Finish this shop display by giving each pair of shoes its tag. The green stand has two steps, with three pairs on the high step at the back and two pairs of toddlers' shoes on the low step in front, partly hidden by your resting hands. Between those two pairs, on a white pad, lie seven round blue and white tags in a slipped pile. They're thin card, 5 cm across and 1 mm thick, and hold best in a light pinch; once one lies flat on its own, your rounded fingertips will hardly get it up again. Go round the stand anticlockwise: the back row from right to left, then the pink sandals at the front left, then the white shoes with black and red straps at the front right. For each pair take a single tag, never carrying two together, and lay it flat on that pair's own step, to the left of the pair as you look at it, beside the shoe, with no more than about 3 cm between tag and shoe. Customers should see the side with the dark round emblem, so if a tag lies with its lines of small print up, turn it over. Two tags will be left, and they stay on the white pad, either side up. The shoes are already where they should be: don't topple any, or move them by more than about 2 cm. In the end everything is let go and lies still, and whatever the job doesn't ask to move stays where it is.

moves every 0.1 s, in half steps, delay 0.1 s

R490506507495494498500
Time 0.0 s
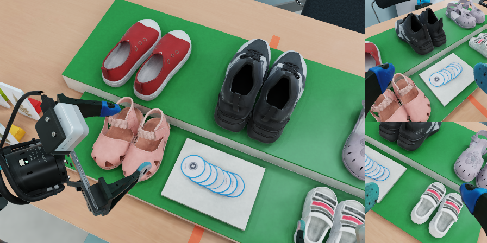C563 R553622273498547588599487509093e536583180 L482612300583529547549502413093e412582232

R481512512490488496500
R456524534480474493495
R433536548469462489495
R416542564467456488495
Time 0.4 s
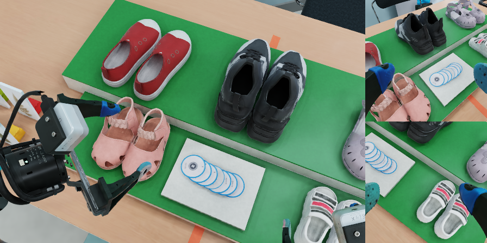C563 R547627276489558580597487523090e540586185 L482612300583529547549502413093e412582232

R409548571467456488495
R406552575467454488495e526556632
R404552576467454488495e514542646
R408554576467456488495
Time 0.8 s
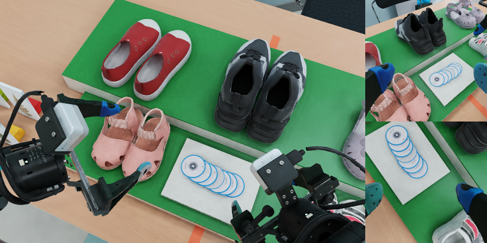C563 R528638289473578556583490555083e545596207 L482612300583529547549502413093e412582232

R406556575467458490495
R416558568475470493495
R426560560484482494495e467486612
R455564537491492495495e485482576
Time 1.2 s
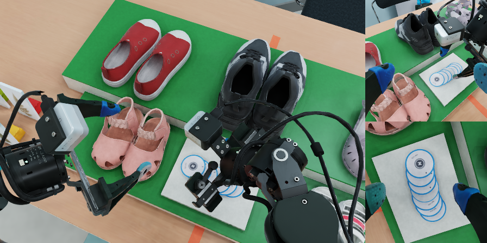C563 R509650303465588532567499575076e540600233 L482612300583529547549502413093e412582232

R482564519496496495495
R500550504496500495495
R502534499
R499512503
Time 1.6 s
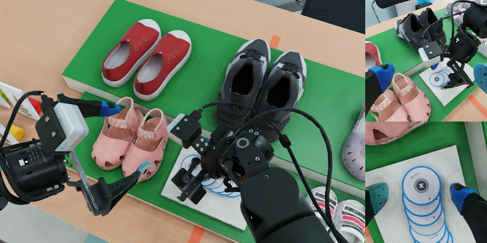C563 R505660306466590528565500576070e537598243 L482612300583529547549502413093e412582232

R501504502e508494509
Re509494507
R505500502
R504502500
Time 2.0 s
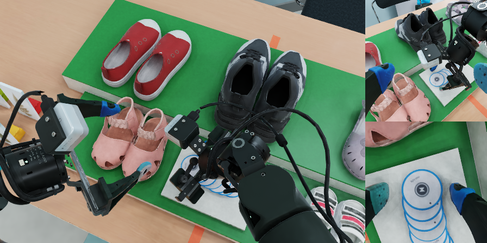C563 R504661307466590528564500577069e538597244 L482612300583529547549502413093e412582232

hold
hold
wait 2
R499502503500500500495
R500506504500502500495
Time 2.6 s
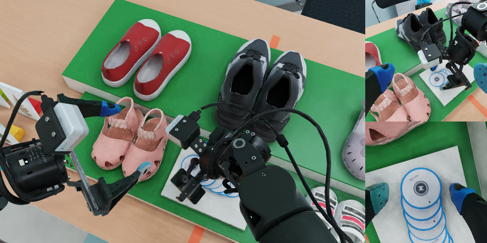C563 R505662307466590528565500576068e538597244 L482612300583529547549502413093e412582232

R496506506500502500495
R495508504500500500495
R497504503500500500495e507492510
R500504500500500500495e509494507
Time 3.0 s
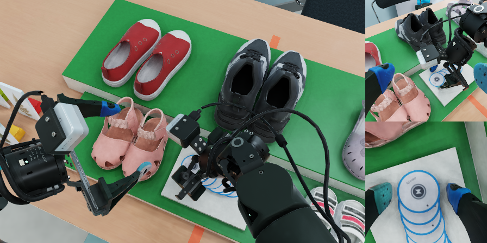C563 R504663308466590529566501575061e537597245 L482612300583529547549502413093e412582232

R504504498501498497495
R506502498499500498495
R503502497500500500495
R503502497500500500495
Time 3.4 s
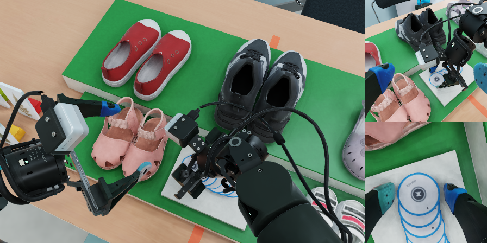C563 R504663308466589529566500575054e538596246 L482612300583529547549502413093e412582232

R501502497500500500495
R499502498499498498495
R499502498500498500495
R499500498498500501495
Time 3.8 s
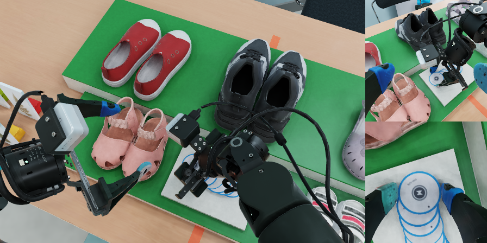C563 R504663308467589530566499575048e538596246 L482612300583529547549502413093e412582232

R499500498498500501495
R500500500500500500495
R498492501500500500508
R499482503
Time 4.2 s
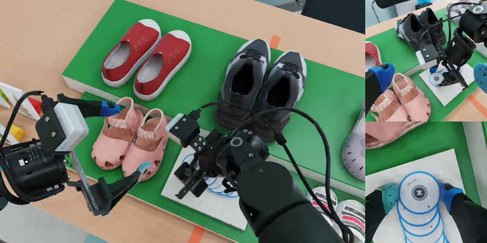C563 R504663308467590529565499576048e538596246 L482612300583529547549502413093e412582232

R512462503503508501500
R527444506505516502500
R551446502510534502500
R567452500513548505500
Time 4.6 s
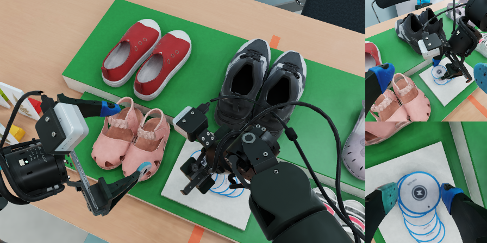C563 R509655308471590533572498570048e542596242 L482612300583529547549502413093e412582232

R579462492511556506500
R581466492512558503500
R581468492512558503500
R583472491512558503500
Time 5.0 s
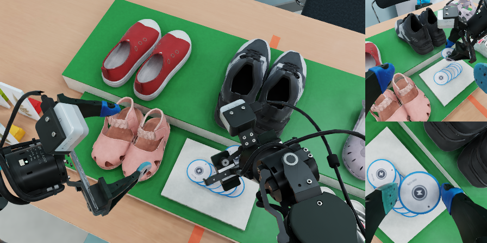C563 R526648307486586549593495536048e548597231 L482612300583529547549502413093e412582232

R586474492514558503500
R585474490514558503500
R586476492514558503500
R589478495514560503500
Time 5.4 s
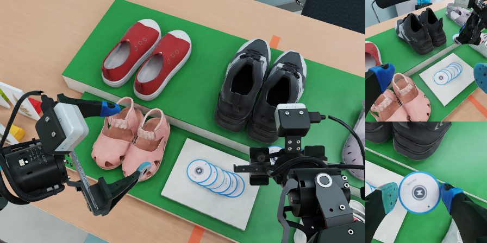C563 R544644305508582557600495494048e548598223 L482612300583529547549502413093e412582232

R581486496512558503500
R572492500512554503500
R544504505510540502500
R525512507505526502500
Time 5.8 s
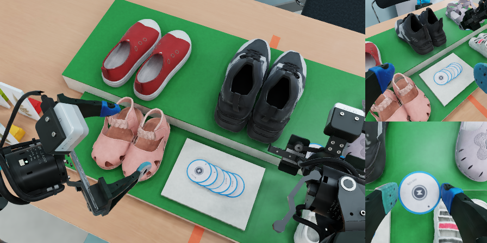C563 R559641304529577557590498457048e546599221 L482612300583529547549502413093e412582232

R509508505503512501500
R505502502
R503496503
R502496504
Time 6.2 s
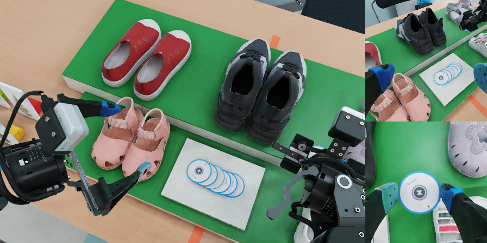C563 R561643304532577555587500450048e544600223 L482612300583529547549502413093e412582232

R502496504
R502496504
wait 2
R508510514
R516524523
R523540534
R526550541 Le489492511
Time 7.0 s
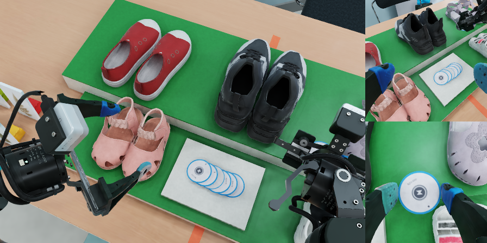C563 R564646308534576556586499449048e543600226 L482612300583529547549502413093e411582232

R522544536 Le488490512
R517536525
R509526511
R503518503
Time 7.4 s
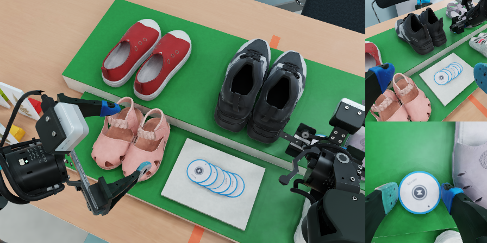C563 R568654314534576556586499449048e542599235 L482612300583529547548502413093e410581233

R498508501499500503514
R496502502501500502512
R496500500501500502506
R496500500
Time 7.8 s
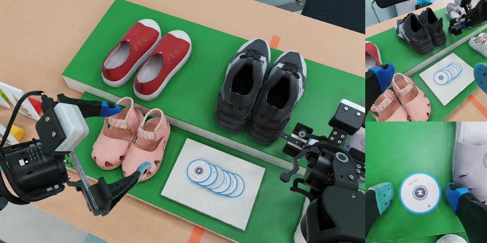C563 R568655315534576555586499449059e542599236 L482612300583529547549502413093e410581234

R495494498 L504508500500506504500e490496522
R494488496 L509514501500512511500e486500534
R493474488 L521532504499528524495
R492468475 L532546508501540532495
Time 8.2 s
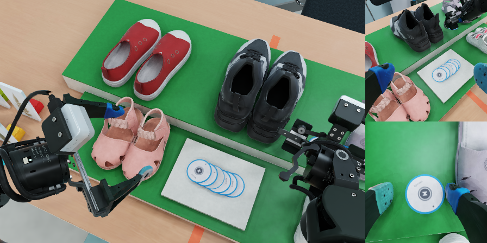C563 R567652315533576556586500449059e542599235 L484615299585534541542504409092e409581239

R489460468500490500500 L540556511502546536495
R485454465502482499500 L544564512500546537495
R487458455502466499500 L547566513501546539495e537528612
R482462453503450501500 L546566515501546539495e550524611
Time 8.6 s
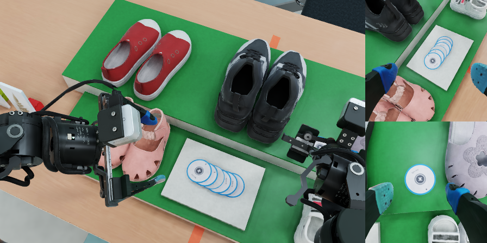C563 R565644309528576559590500457059e546598226 L492627300581556514510509401085e412587257

R491468443504444500500 L544568516501548539495
R490472441504442500500 L546568515500548537495
R491476439502442499505 L547566513500546537495
R490474441504442498505 L538570518503544538495
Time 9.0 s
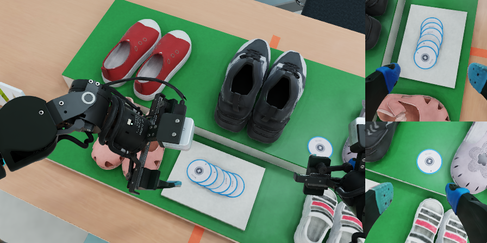C563 R563638299502574568600501496060e556592212 L501642301563576488474506404078e425590278

R492476440504442498505 L534566518503532527495
R491480439503444501500 L523564518504522520495
R494482444503446501500 L508556514503510512495
R497488447500448500500 L501548508502504506500
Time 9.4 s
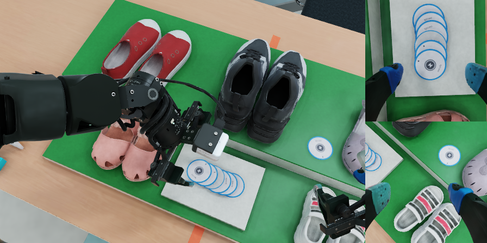C563 R560632288473570566593500538066e564581204 L508655302546585477455500411071e441585293

R501494461499462498500 L501530506
R504498474499478498500e535446511 L499520503
R503500488497488499500 L502508499
R505504491
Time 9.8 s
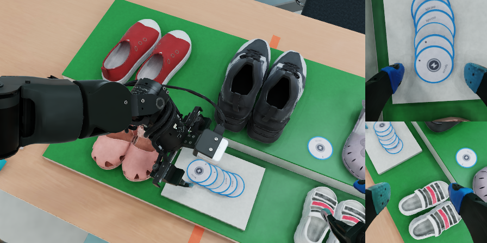C563 R559630281458570558581500558066e569573203 L507661303545586477454500411070e445586293

hold
R498502496
R498502496
hold
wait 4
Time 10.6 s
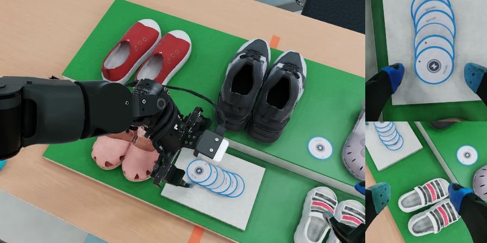C563 R560631281458570557581500559066e570572204 L508661303545586477454500411070e446586293

hold
L498504501500500500495
L497510499500502500495
L496514500500504500495
L497514497500504500495
L496508500501502502495
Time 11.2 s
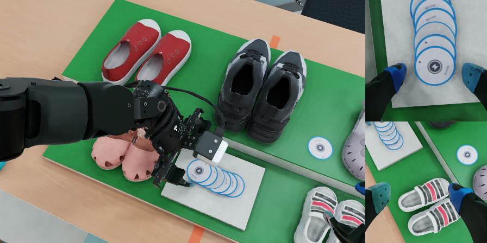C563 R560631281458571557581500559066e570572204 L507662303545586476452501412063e447587293

L497504499500500500495
L499502498500500500495
L497502499498500501495
L497502499498500501495
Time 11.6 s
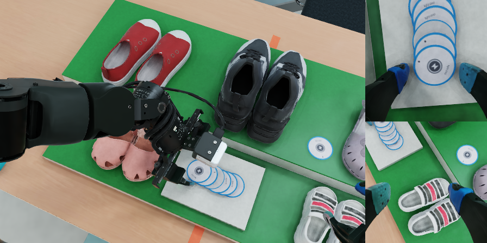C563 R560631281458571557581500559066e570572204 L507663303545586476452501412057e447587293

L499502498501500502495
L499500498501500502495
L499500498500500500495
L498500501500500500495
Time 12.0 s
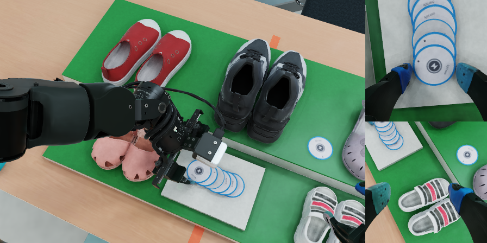C563 R560631281458571557581500559066e570572204 L507663303544586476452500413050e447587293

L497502499500500500495
L500500500500500500495
L500500500500500500495
L498494501500500500508
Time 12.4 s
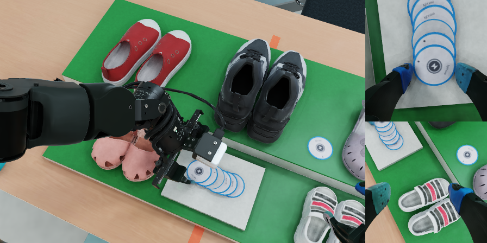C563 R560631281458571557581500559066e570572204 L507663303544586476451500413049e447587293

L494490502
L491476510500492500500
L487462516500484500500
L488452527500468500500
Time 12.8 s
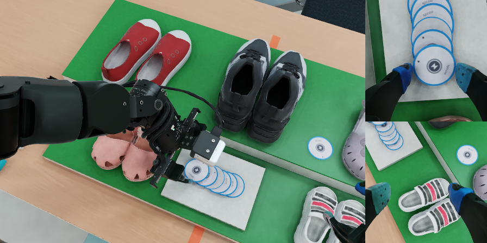C563 R560631281458571557581500559066e570572204 L506660304544587477455499411049e444586293

L487452531501456502500
L490454537501450502500
L493454540501450502500e467502484
L494458546503448501500e477504486
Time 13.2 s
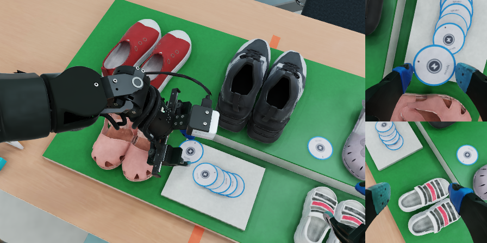C563 R560631281458571557581500559066e570572204 L503652311547588492485499401049e435584292

L494460548500446500500
L491464551501446502500
L494466553502446504500
L499478548501450502500
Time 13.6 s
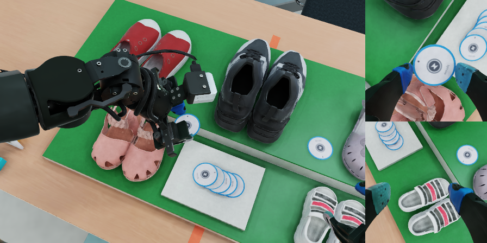C563 R560631281458571557581500559066e570572204 L501644321545589511525499403049e433585290

L503490547501452502500
L508500529500464500500
L507506517500476500500
L503504507500488500500
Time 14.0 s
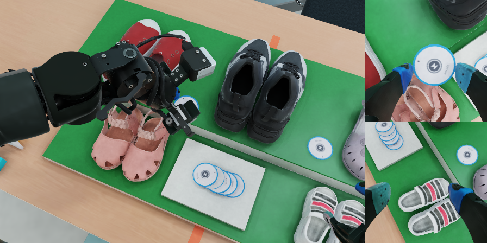C563 R560631281458571557581500559066e570572204 L501643328539589523552500414049e435586290

hold
hold
hold
L507512512
L513524521
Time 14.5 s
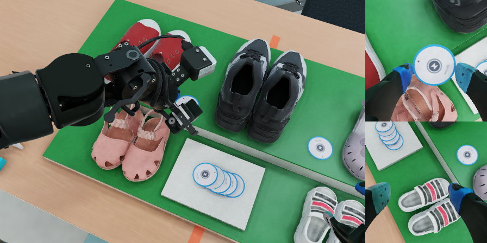C563 R560631281458571557581500559066e570572204 L501644329538589524555500417049e437587290

L520536531
L522542541
L517540534
L509534527
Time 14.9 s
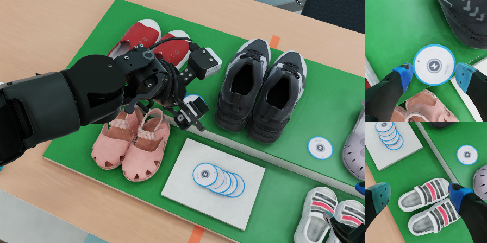C563 R560631281458571557581500559066e570572204 L505652334538589524555499417049e444588291

L504520516
L501510508
L501502506502502499514
L502498504502502499511
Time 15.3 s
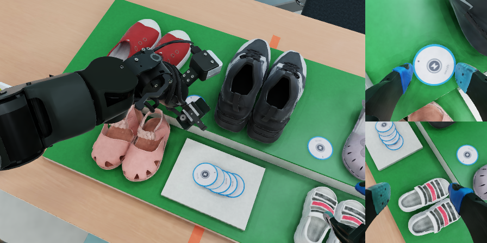C563 R560631281458571557581500559066e570572204 L505656337537590524556499417051e449589292

L503496501500502500505
L503496501
L501490502
L500482500
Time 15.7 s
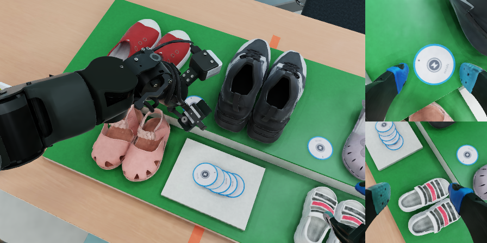C563 R560631281458571557581500559066e570572204 L505656337537590524556499417059e449589292

L496466495
L490456491
L495454474503508497500
L499462452500518496500
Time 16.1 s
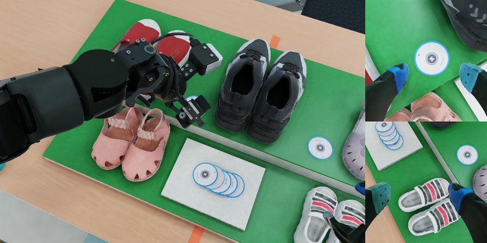C563 R560631281458571557581500559066e570572204 L504649335538589524554500416059e444587292

L506480437499536494500
L511492434501550491500
L511506430500560489504
L512512432500562489500
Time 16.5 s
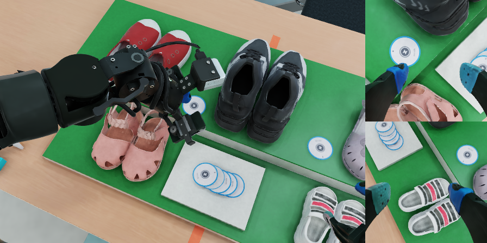C563 R560631281458571557581500559066e570572204 L506645324548587513529499404060e437586291

L509518435501560491505e498504494
L509520435500560489500e506504498
L510526437498556490500
L512528436499556492500
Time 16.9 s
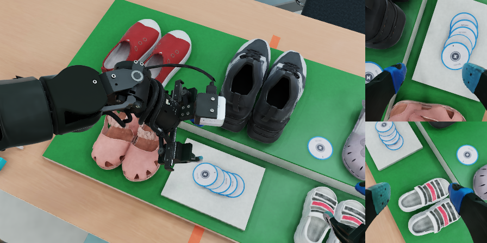C563 R560631281458571557581500559066e570572204 L508649310555583491485499401065e437587291

L513532455499540494500
L509538470498524496500
L501538487500512500500
L498536496
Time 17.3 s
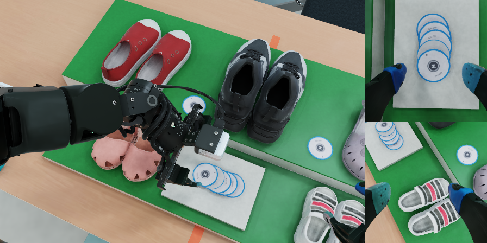C563 R560631281458571557581500559066e570572204 L510656301555580476460501409065e441588291

L498524501
L500516500
L500508500
hold
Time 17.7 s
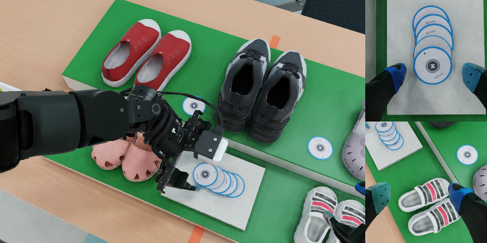C563 R560631281458571557581500559066e570572204 L510660301554581475458500409065e444589290

hold
hold
L502504499
L503510501
L503514501500498500495
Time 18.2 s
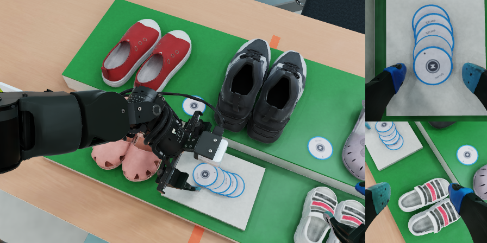C563 R560631281458571557581500559066e570572204 L510661301554581475458500409065e445590290

Re509482507 L501514502500498500495
Re509482507 L500508500500500500495
L499504498498500501495
R502498504 L499502498500500500495
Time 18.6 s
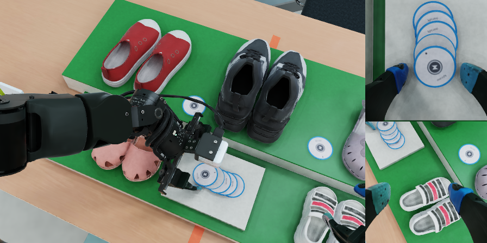C563 R560631280458571556580501560066e571570205 L511663302554581476459500409059e446590290

L500500500500500500495
L499500498500500500495
L497500499500500500495
L499500498500500500495
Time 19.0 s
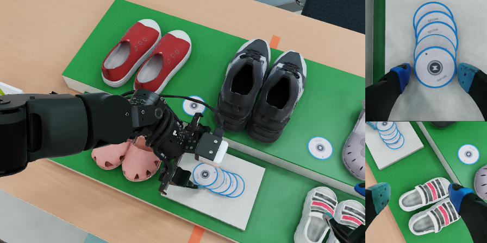C563 R560631280458571556580500560066e571570205 L511663301554580476459500409052e447590290

L500500500500500500495
L500500500500500500495
L500500500500500500495
L500500500500500500495
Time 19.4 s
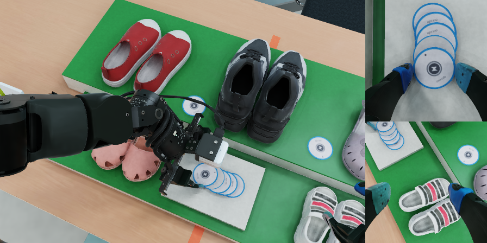C563 R560631281458571557580500560066e571570205 L511663301554580476459500409048e447590290

L500500500500500500495
L494490502500500500508
L491478504
L475450517500492500500
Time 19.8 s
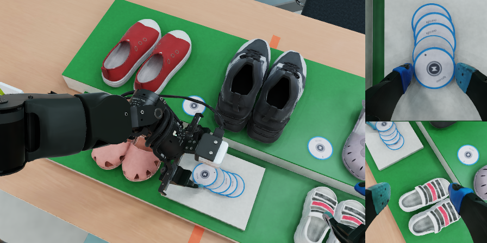C563 R560631281458571557580500560066e571570205 L510662301554581476459500409048e444589290

L465426526499484498500
Re509484505 L444418543503468497500
Re509482507 L432418551502454495500
R490506502496496495500 L417430559503448497500
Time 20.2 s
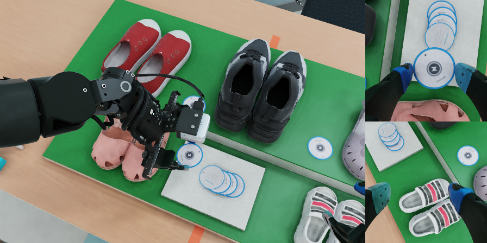C563 R559631281458570557580501559066e572569206 L501648308558580486476500403048e431584290

R477510512495494493500 L414440563503446497500
R440520528491482489500 L408454565501444497500
R414530539484474483500 L403462569502444499500
R387536550481470482500 L401474573502444499500
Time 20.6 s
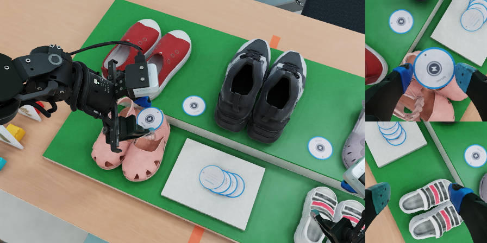C563 R554635283460578548576499565066e571573210 L483637321561579511517501401048e415574284

R378540556482470479500e476554602 L401480573504444498500
R375544558483468481500e462548616 L399492574504444498500
R382548555482468479500 L394498578502442499500
R397552550486478482500 L395510580502440499500
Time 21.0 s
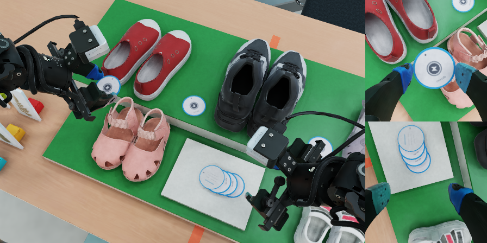C563 R530644294464589528561500579066e563585229 L463634336553577535554500416048e409568281

R406554544491486489500 L395516580502440499500
R445560528494494492500 L411530571502444499500
R474564515498498494500 L431540562503446497500
R502550506499500494500 L463536542501460497500
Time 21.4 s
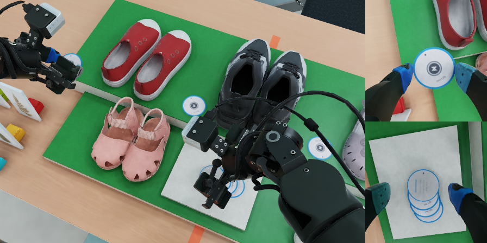C563 R512654302466592521555502584066e551591244 L444639351535577554584501445048e410570281

R508536499499498494500 L483526527502474499500
R506516499 L500510515501488497500e513524499
R504508498 L502500510e507514497
R503504501 L500496504
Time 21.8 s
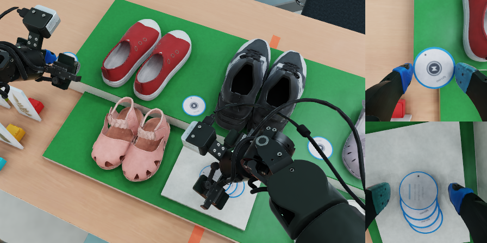C563 R513660302467592521555501583066e548592245 L440643356526576560591500459048e413576282

hold
R504502500
R504502500
R504500500
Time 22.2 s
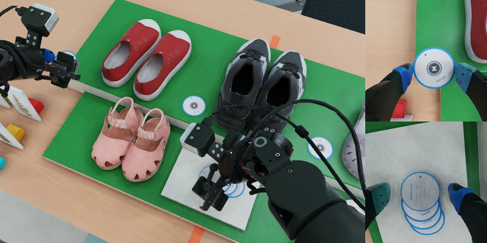C563 R512660302467592520555501584066e548592246 L440643356526576560592500460048e413576281

R503498503
R503498503
hold
hold
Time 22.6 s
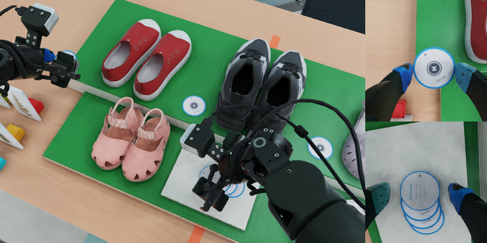C563 R513660302468593520554500584066e548592246 L440643356526576560592500460048e414576282

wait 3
L507514510500502500500
L515526520500506500500
L527536532502508499500
L529542542502506499500
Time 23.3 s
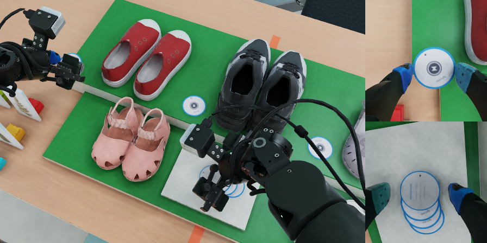C563 R513660302468593520554500584066e548592246 L442647358528576558590500457048e418579284

L524538536500504500500
L513530529500502500500
R502504499 L499518518
R502510499 L491508508
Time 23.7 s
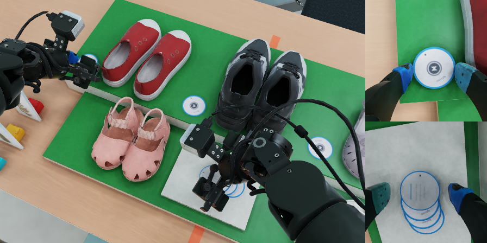C563 R512660302468593520554500584066e548592246 L448655363531576557588499453048e431584290

R504514498499500498495 L495502504503500501514
R504516498497500499495 L495500504501500502511
R497510499498500501495 L502498504500500500505
R499504498500500500495 L503496503
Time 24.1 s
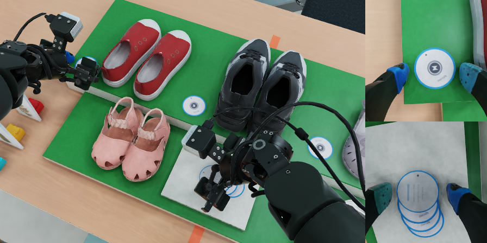C563 R513662302468592521555500584061e547592246 L446656364529576558589500454059e434585291

R499502498500500500495 L502496504
R498502496500500500495 L502496504
R499502498499500498495 L499498503
R499502498499498498495
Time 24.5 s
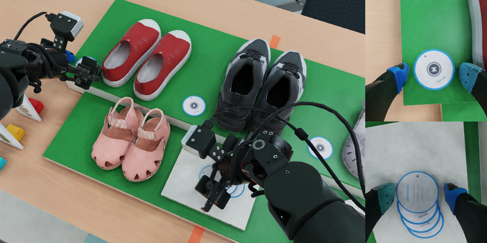C563 R513662302468592521555500584055e547592246 L446656364530576557589500454059e435585292

R499502498500500500495
R499502498498500501495
R500500500498500501495
R500500500500500500495
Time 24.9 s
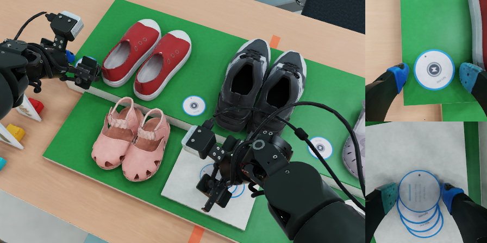C563 R513662302468593521554500584049e547592246 L446656364530576557589500454059e435584292

R500502500500500500495
R499500498500500500495
R500494500500500500508 L497488497
R498486501 L493476494
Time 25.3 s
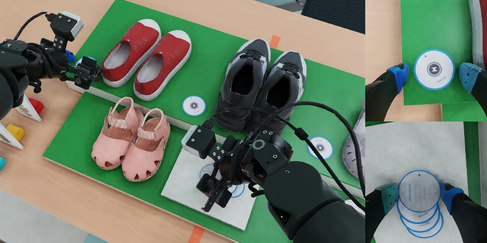C563 R513662302468593521554500584049e547592246 L447655364530576557589500454059e433584291

R496468502503502507500 L485450480
R496454502507504517500 L484430468
R502440499516510532500 L515416448499502494500
R501434493521514545500 L545414433495500489500
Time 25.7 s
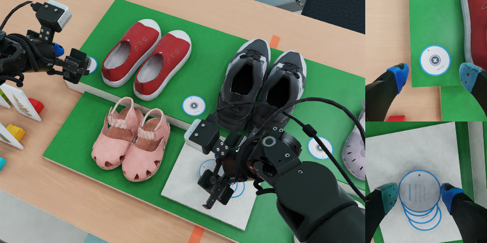C563 R513655303461589525556501583049e551591243 L444644360529576558590500456059e419579285

R508436483523514549500 L568428421486498478500
R507434482524514551500 L581436420481496467500e465478463
R508434479525516553500 L582444422475496463500e477494466
R510436478525516553500e531478445 L584448421471496458500
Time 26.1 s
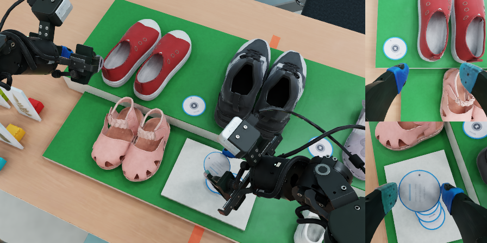C563 R514642301437564544563508577049e559589230 L457629346542575551589478460059e409573277

R511438476523516553500e527478456 L583452424469498457504
R515440474522514552500 L587456424465502454500
R512440473522514552500 L589456423461504449505
R516442476522516552500 L587452428458504448500
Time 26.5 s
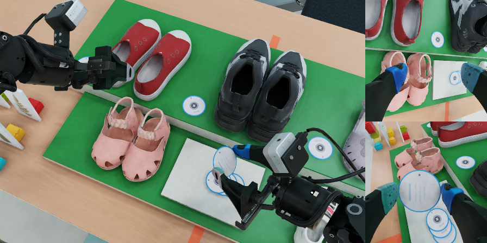C563 R516627297425526561566520573049e563586221 L475620330565569533576443470063e412582269

R519444479522516552500 L587454428453506446500
R518446477522516552500e499498487 L588454430449510446500
R517444480522516552500e499500494 L589452434447512447500
R512446477521514550500 L587454435446512449500
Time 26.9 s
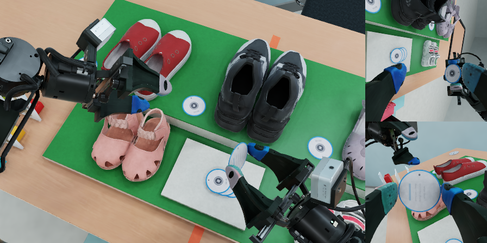C563 R520614293430485570563533570049e562587216 L493612314588547506547412493064e428598262

R508444488521514550500 L580462438458510463500
R496452491519512549500 L575468442472506475500
R494472501515510535500 L561478450486504488500e553512467
R489490505510506524500e486514523 L550488455495502498500e542508467
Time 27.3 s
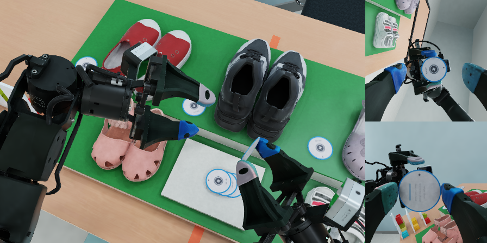C563 R521603291448453572557543570049e559590216 L509605303596525491526405515064e442604257

R493498505505504511500e499502522 L531494470
R494500502 L517500480
R503496503 L507504491
L502502495
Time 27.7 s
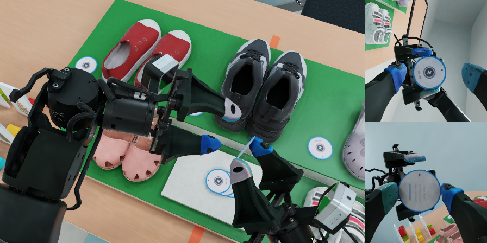C563 R519603291453448571555546570049e557592219 L515603297597524490525404516064e448605253

hold
hold
hold
hold
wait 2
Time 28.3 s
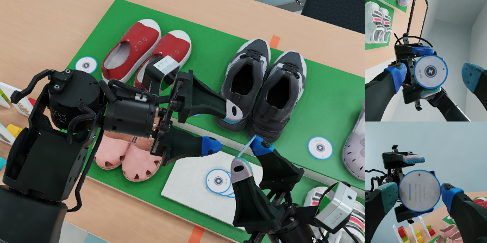C563 R520603291453447571555546570049e557592219 L515604297597524490525405516064e448605253

hold
L507502491
L514502481
L522502469499500498495
L525502467499500498495
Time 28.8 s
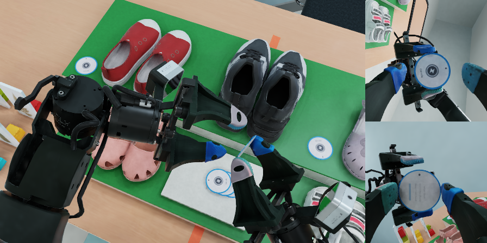C563 R520603291453447571555546570049e557592219 L517604294597524491526405516064e449605251

L519502472500502500495
L511500485
L504500494502500499495
L501500497501500497495
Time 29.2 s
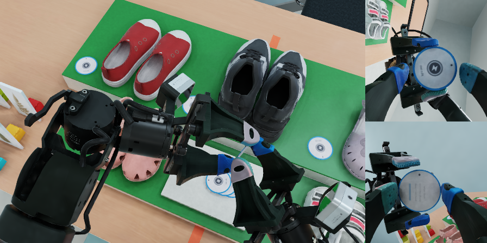C563 R520603291453447571555545570049e557592219 L521605290597524490526405517058e450605247

L500500500500500500495
L501500502500500500495
L501498502502500499495
L500498500502500499495
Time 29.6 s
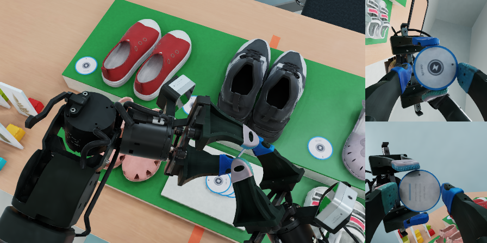C563 R520603291453447571555545570049e557592219 L521605290597524490525405517051e450605247

L500500500500500500495
L500500500500500500495
L500500500500500500495
L500500500500500500495
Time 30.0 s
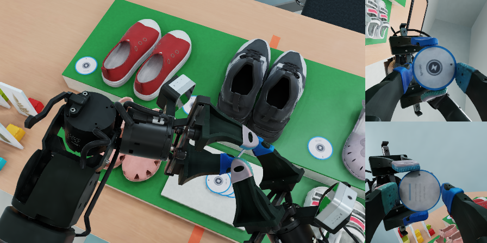C563 R520603291453448571555546570049e557592219 L521604290597524490525405517047e450605247

L500500500500500500495
L500500500500500500508
hold
hold
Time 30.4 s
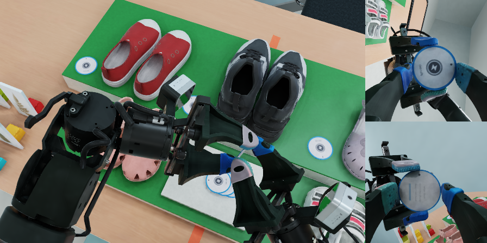C563 R520603291453448571555546570049e557592219 L521604290597524490525405517047e450605247

hold
R502500499500500500520
R502500499500500500520
R499502498500500500511
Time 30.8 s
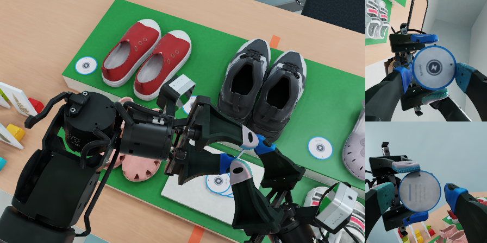C563 R520603291454447571555545570062e557592219 L521605290597524490525405517047e450605247

hold
R505502496 L490502507
R509502492 L478502514
R520506481 L447518525506500508500
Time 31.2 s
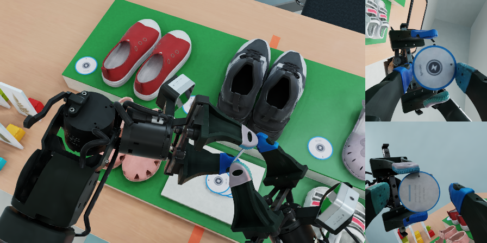C563 R521602291454447571556545570068e558592219 L520604290597523490525405517047e449605247

R526508474 L424530530513502514500
R532524473496496491500 L401546533527504528500
R530536474492492482500 L390556532535504537500
R519552488485488465500 L384560528540504544500
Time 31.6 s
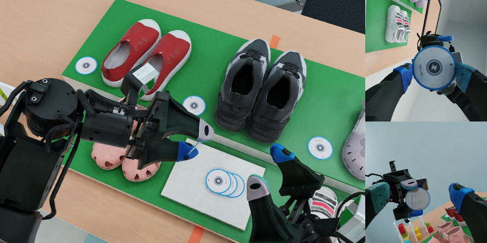C563 R526605287451449570556543571068e560589217 L504611296593537492537407503047e439604250

R503558501482484453500 L385558525543506545500
R492558512484480446500 L386558524543508545500
R489556515483478444500 L386558524543508545500e425456486
R488554518482478442500 L386558524543506545500e429452480
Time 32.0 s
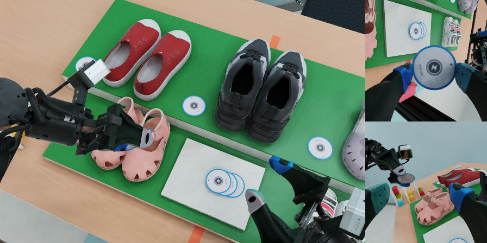C563 R526616287430478568560533573068e564586218 L481623302576564505563427474047e426598248

R486550517482478442500 L383562522542508547500
R480546519484478446500 L388562522539508546500
R481544521484478446500 L388562524539506546500
R481544521485478445500 L403560522540506542500
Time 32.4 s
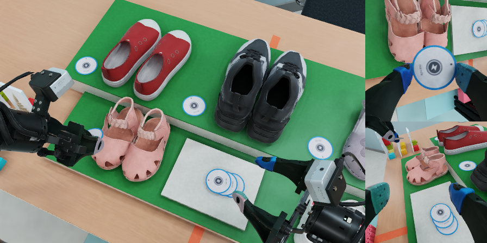C563 R523629290419520556559519578068e567582222 L458635308552581526580464452047e416591243

R477542523486478447500 L417558520536506539500
R475542524484478448500 L453546511524504527500
R475542524484478448500 L481534506513502516500
R477542523484478446500 L496518502505500507500
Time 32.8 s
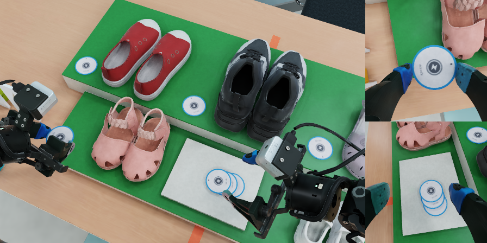C563 R521639294428558539552507585068e566581230 L444645313532583545583498444047e416589239

R475544524484476446500 L499508498
R476544521484476448500e454524561
R483548520483480451500e443528559
R487546516490488465500
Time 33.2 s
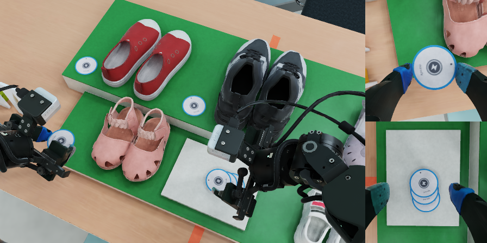C563 R517649299453586520539500592068e560584242 L444647312531584545583500444047e416590238

R492548508492490477500
R503544501495496487500
R504536498498500494500
R501524497
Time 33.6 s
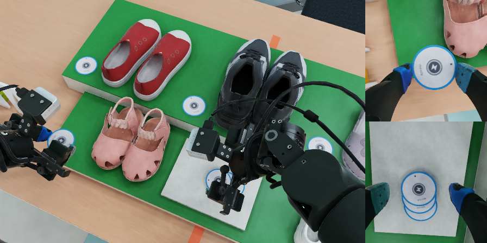C563 R515657300464592514534499594068e553587249 L444647312531584546583500444047e416590238

R499516498e485514496
R497510497e487514495
R493506494
R498504496
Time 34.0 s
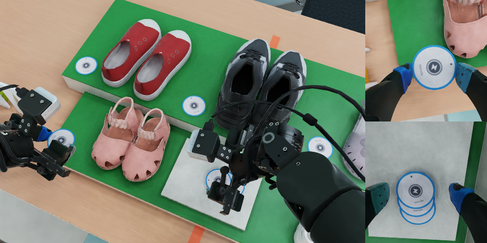C563 R516659301465592514534499594068e551588248 L444647312531584546583500444047e416590238

R498504496
R498504496
R497502497
R497502497
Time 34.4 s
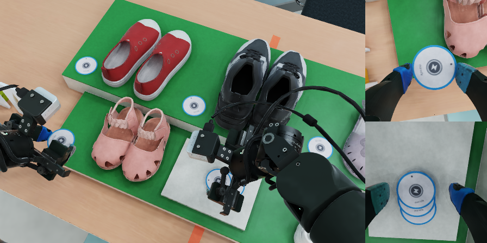C563 R516660300465593514534499594068e551588248 L444647312531583546583500444047e416590239

hold
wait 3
L502514510
L503528518
L504546529
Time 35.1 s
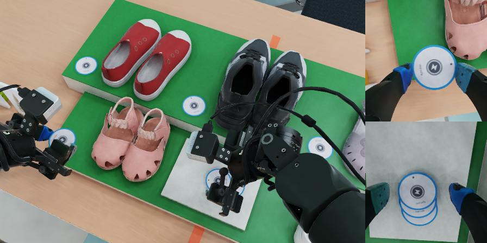C563 R515660300465593514534499594068e551589248 L444649314531583546583500445047e417591240

L504558535
L503556533
L504548529
L503538516
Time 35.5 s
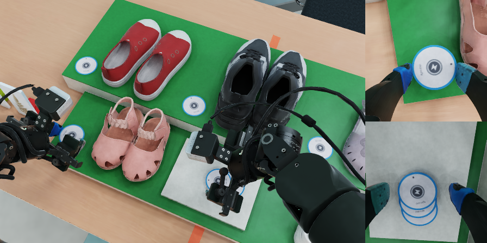C563 R515660300465593514534499594068e551589248 L444659321530583547584501445047e421595248

L501532508
R499506498500498500496 L501522502
R500512496 L502514499
R500516496498498501495 L502506499500502500514
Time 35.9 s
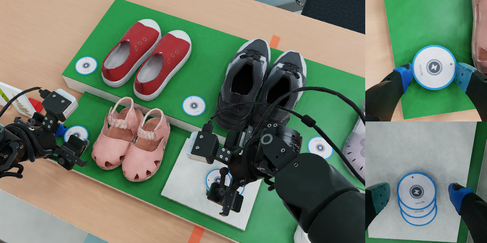C563 R516660300465593514534499594066e550589248 L445664323530583546584500446047e423597252

R499518494498498501495 L499502498500502500512
R498510496500500500495 L500500500500502500506
R499504498500500500495
R499502498500500500495
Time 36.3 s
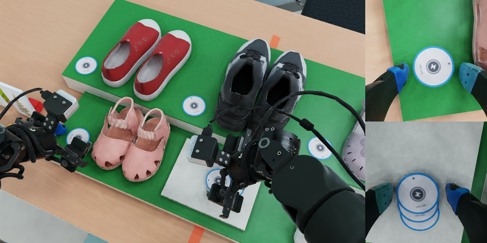C563 R515663300464593513533499594059e549589249 L445665323530583546584500445059e423597252

R499502498500500500495
R499502498500500500495
R499502498500500500495
R498502496500500500495
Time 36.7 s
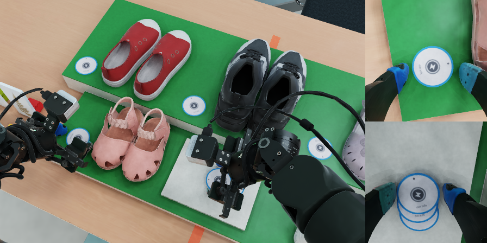C563 R515663300464592513533499594052e549589249 L445665323530583546583500445059e423597252

R500502496499500498495
R498500496498498501495
R499500498498498501495
R501502497500500500495
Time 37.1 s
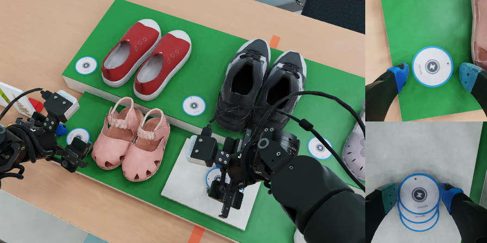C563 R515663300464592513533499594048e549589249 L445665323530583546583500445059e423597252

R502500499499500498495
R500490500499500498508 L498490496
R498480501 L497480493
R509456496501504502500 L492454482
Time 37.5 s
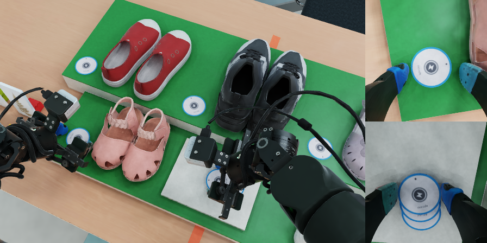C563 R515662299466593512532500595048e550589248 L445664322531583546583500444059e422596251

R521436493503508503500 L486434473
R553446482505514502500 L486412471503500501534
R574462469505518502500 L486400471503500501534
R582484463502522499500 L487406475503500501520
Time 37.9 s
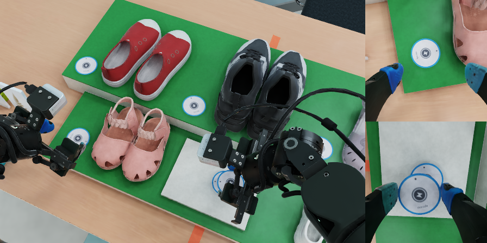C563 R522654294466593514538500592048e558586241 L444650317532583545583499444080e417592244

R572494469503522501500 L489416479
R541502485503516503500 L491442484
R526508495503512501500 L493462490
R509502505503506503500 L495484493
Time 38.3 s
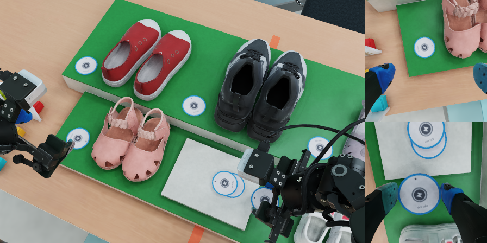C563 R534654288468593517549501587048e565583232 L442636313532583546583500444091e413586238

R508498508 L497494499
R507496510
R506496508
R504494509
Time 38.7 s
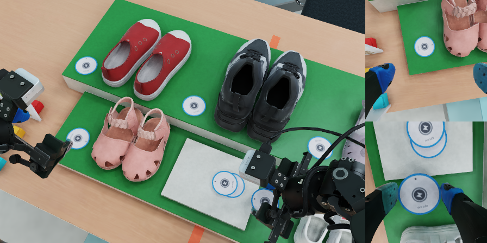C563 R535655287467593518550501586048e564584232 L442635313531583546583500444091e413586237

R504494509
R503496507
R502496506
R503498503
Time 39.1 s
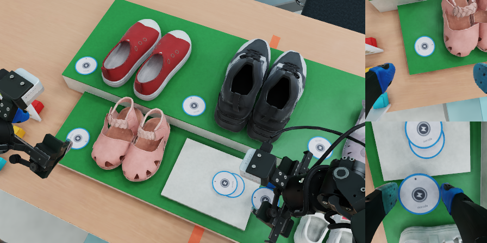C563 R535654288467593519551501586048e564584232 L442635313531583546583500444091e413585237

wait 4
R507510497
R517522493
R529536486
R533544480
R526542478
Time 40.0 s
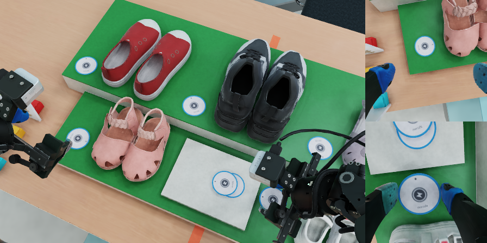C563 R540658288468592522551498586048e564584232 L442634313531583546583500444091e413585237

R517534484
R502522490
R497516493
R491510495498500501514
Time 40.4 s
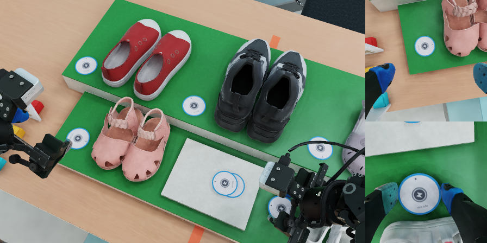C563 R544663286468593521552498586048e564585232 L442634313531583546583500444091e413585237

R492506497498500501512
R494502496498498501506
R495500498
R497494497
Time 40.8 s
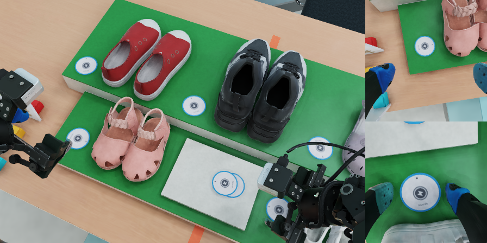C563 R544664286468593521552499586059e563585232 L442634313531583546583500444091e413585237

R498488494
R503468492
R508452492
R516438491503506503500
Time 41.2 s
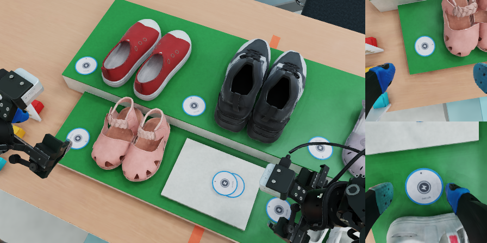C563 R544661284469593519551500586059e565583230 L442634313531583546583500444091e413585237

R518430492507510506500
R526432489511522511533
R529436487515534515533
R533442481518538516520
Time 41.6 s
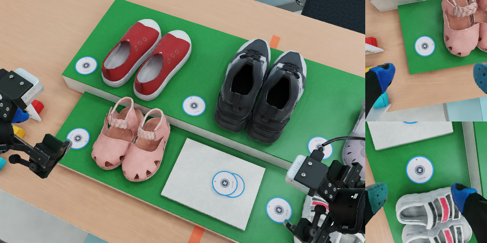C563 R550647283467590529562498578081e571575221 L442634313531583546583500444091e413585237

R533444480519538518500
R529450481517538519500e511444450
R529456481513538516500e508448457
R516472482509526511500
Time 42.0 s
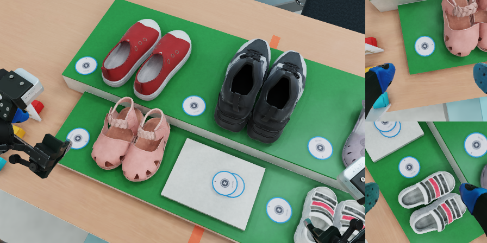C563 R558635280468580551583497556092e574566210 L442634313531583546583500444091e413585237

R506482489506516508500
R498494494502506506500
R497500497
R496500500
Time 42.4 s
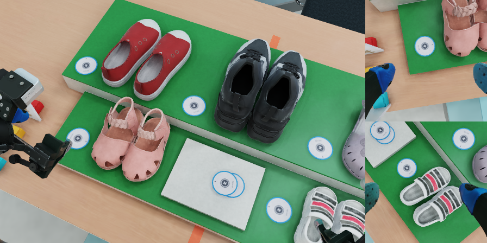C563 R560632279470577557588499547092e574561206 L442634313531583546583500444091e413585237

R496502500
R496500500
R496500500
R496500500
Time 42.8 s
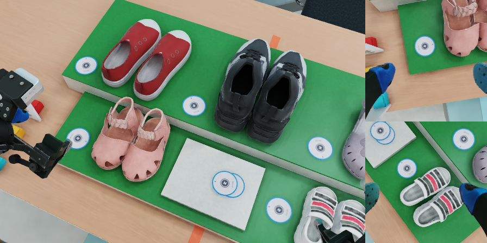C563 R560632279470577557588499547092e574561206 L442634313531583546583500444091e413585237

hold
hold
hold
hold
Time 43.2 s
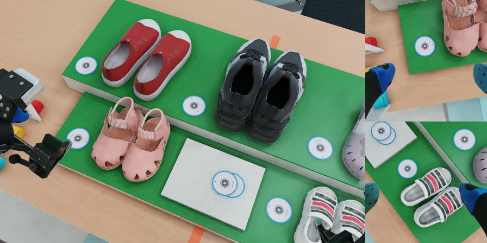C563 R560632278470576557588499547092e574561206 L442634313531583546583500444091e413585237

hold
hold
hold
hold
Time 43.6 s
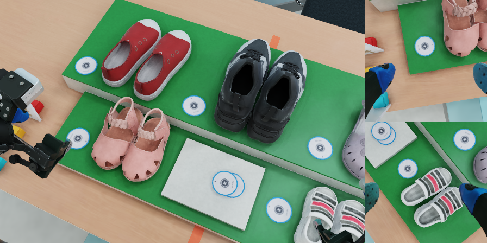C563 R560632278470576557588499547092e574561206 L442634313531583546583500444091e413585237

done
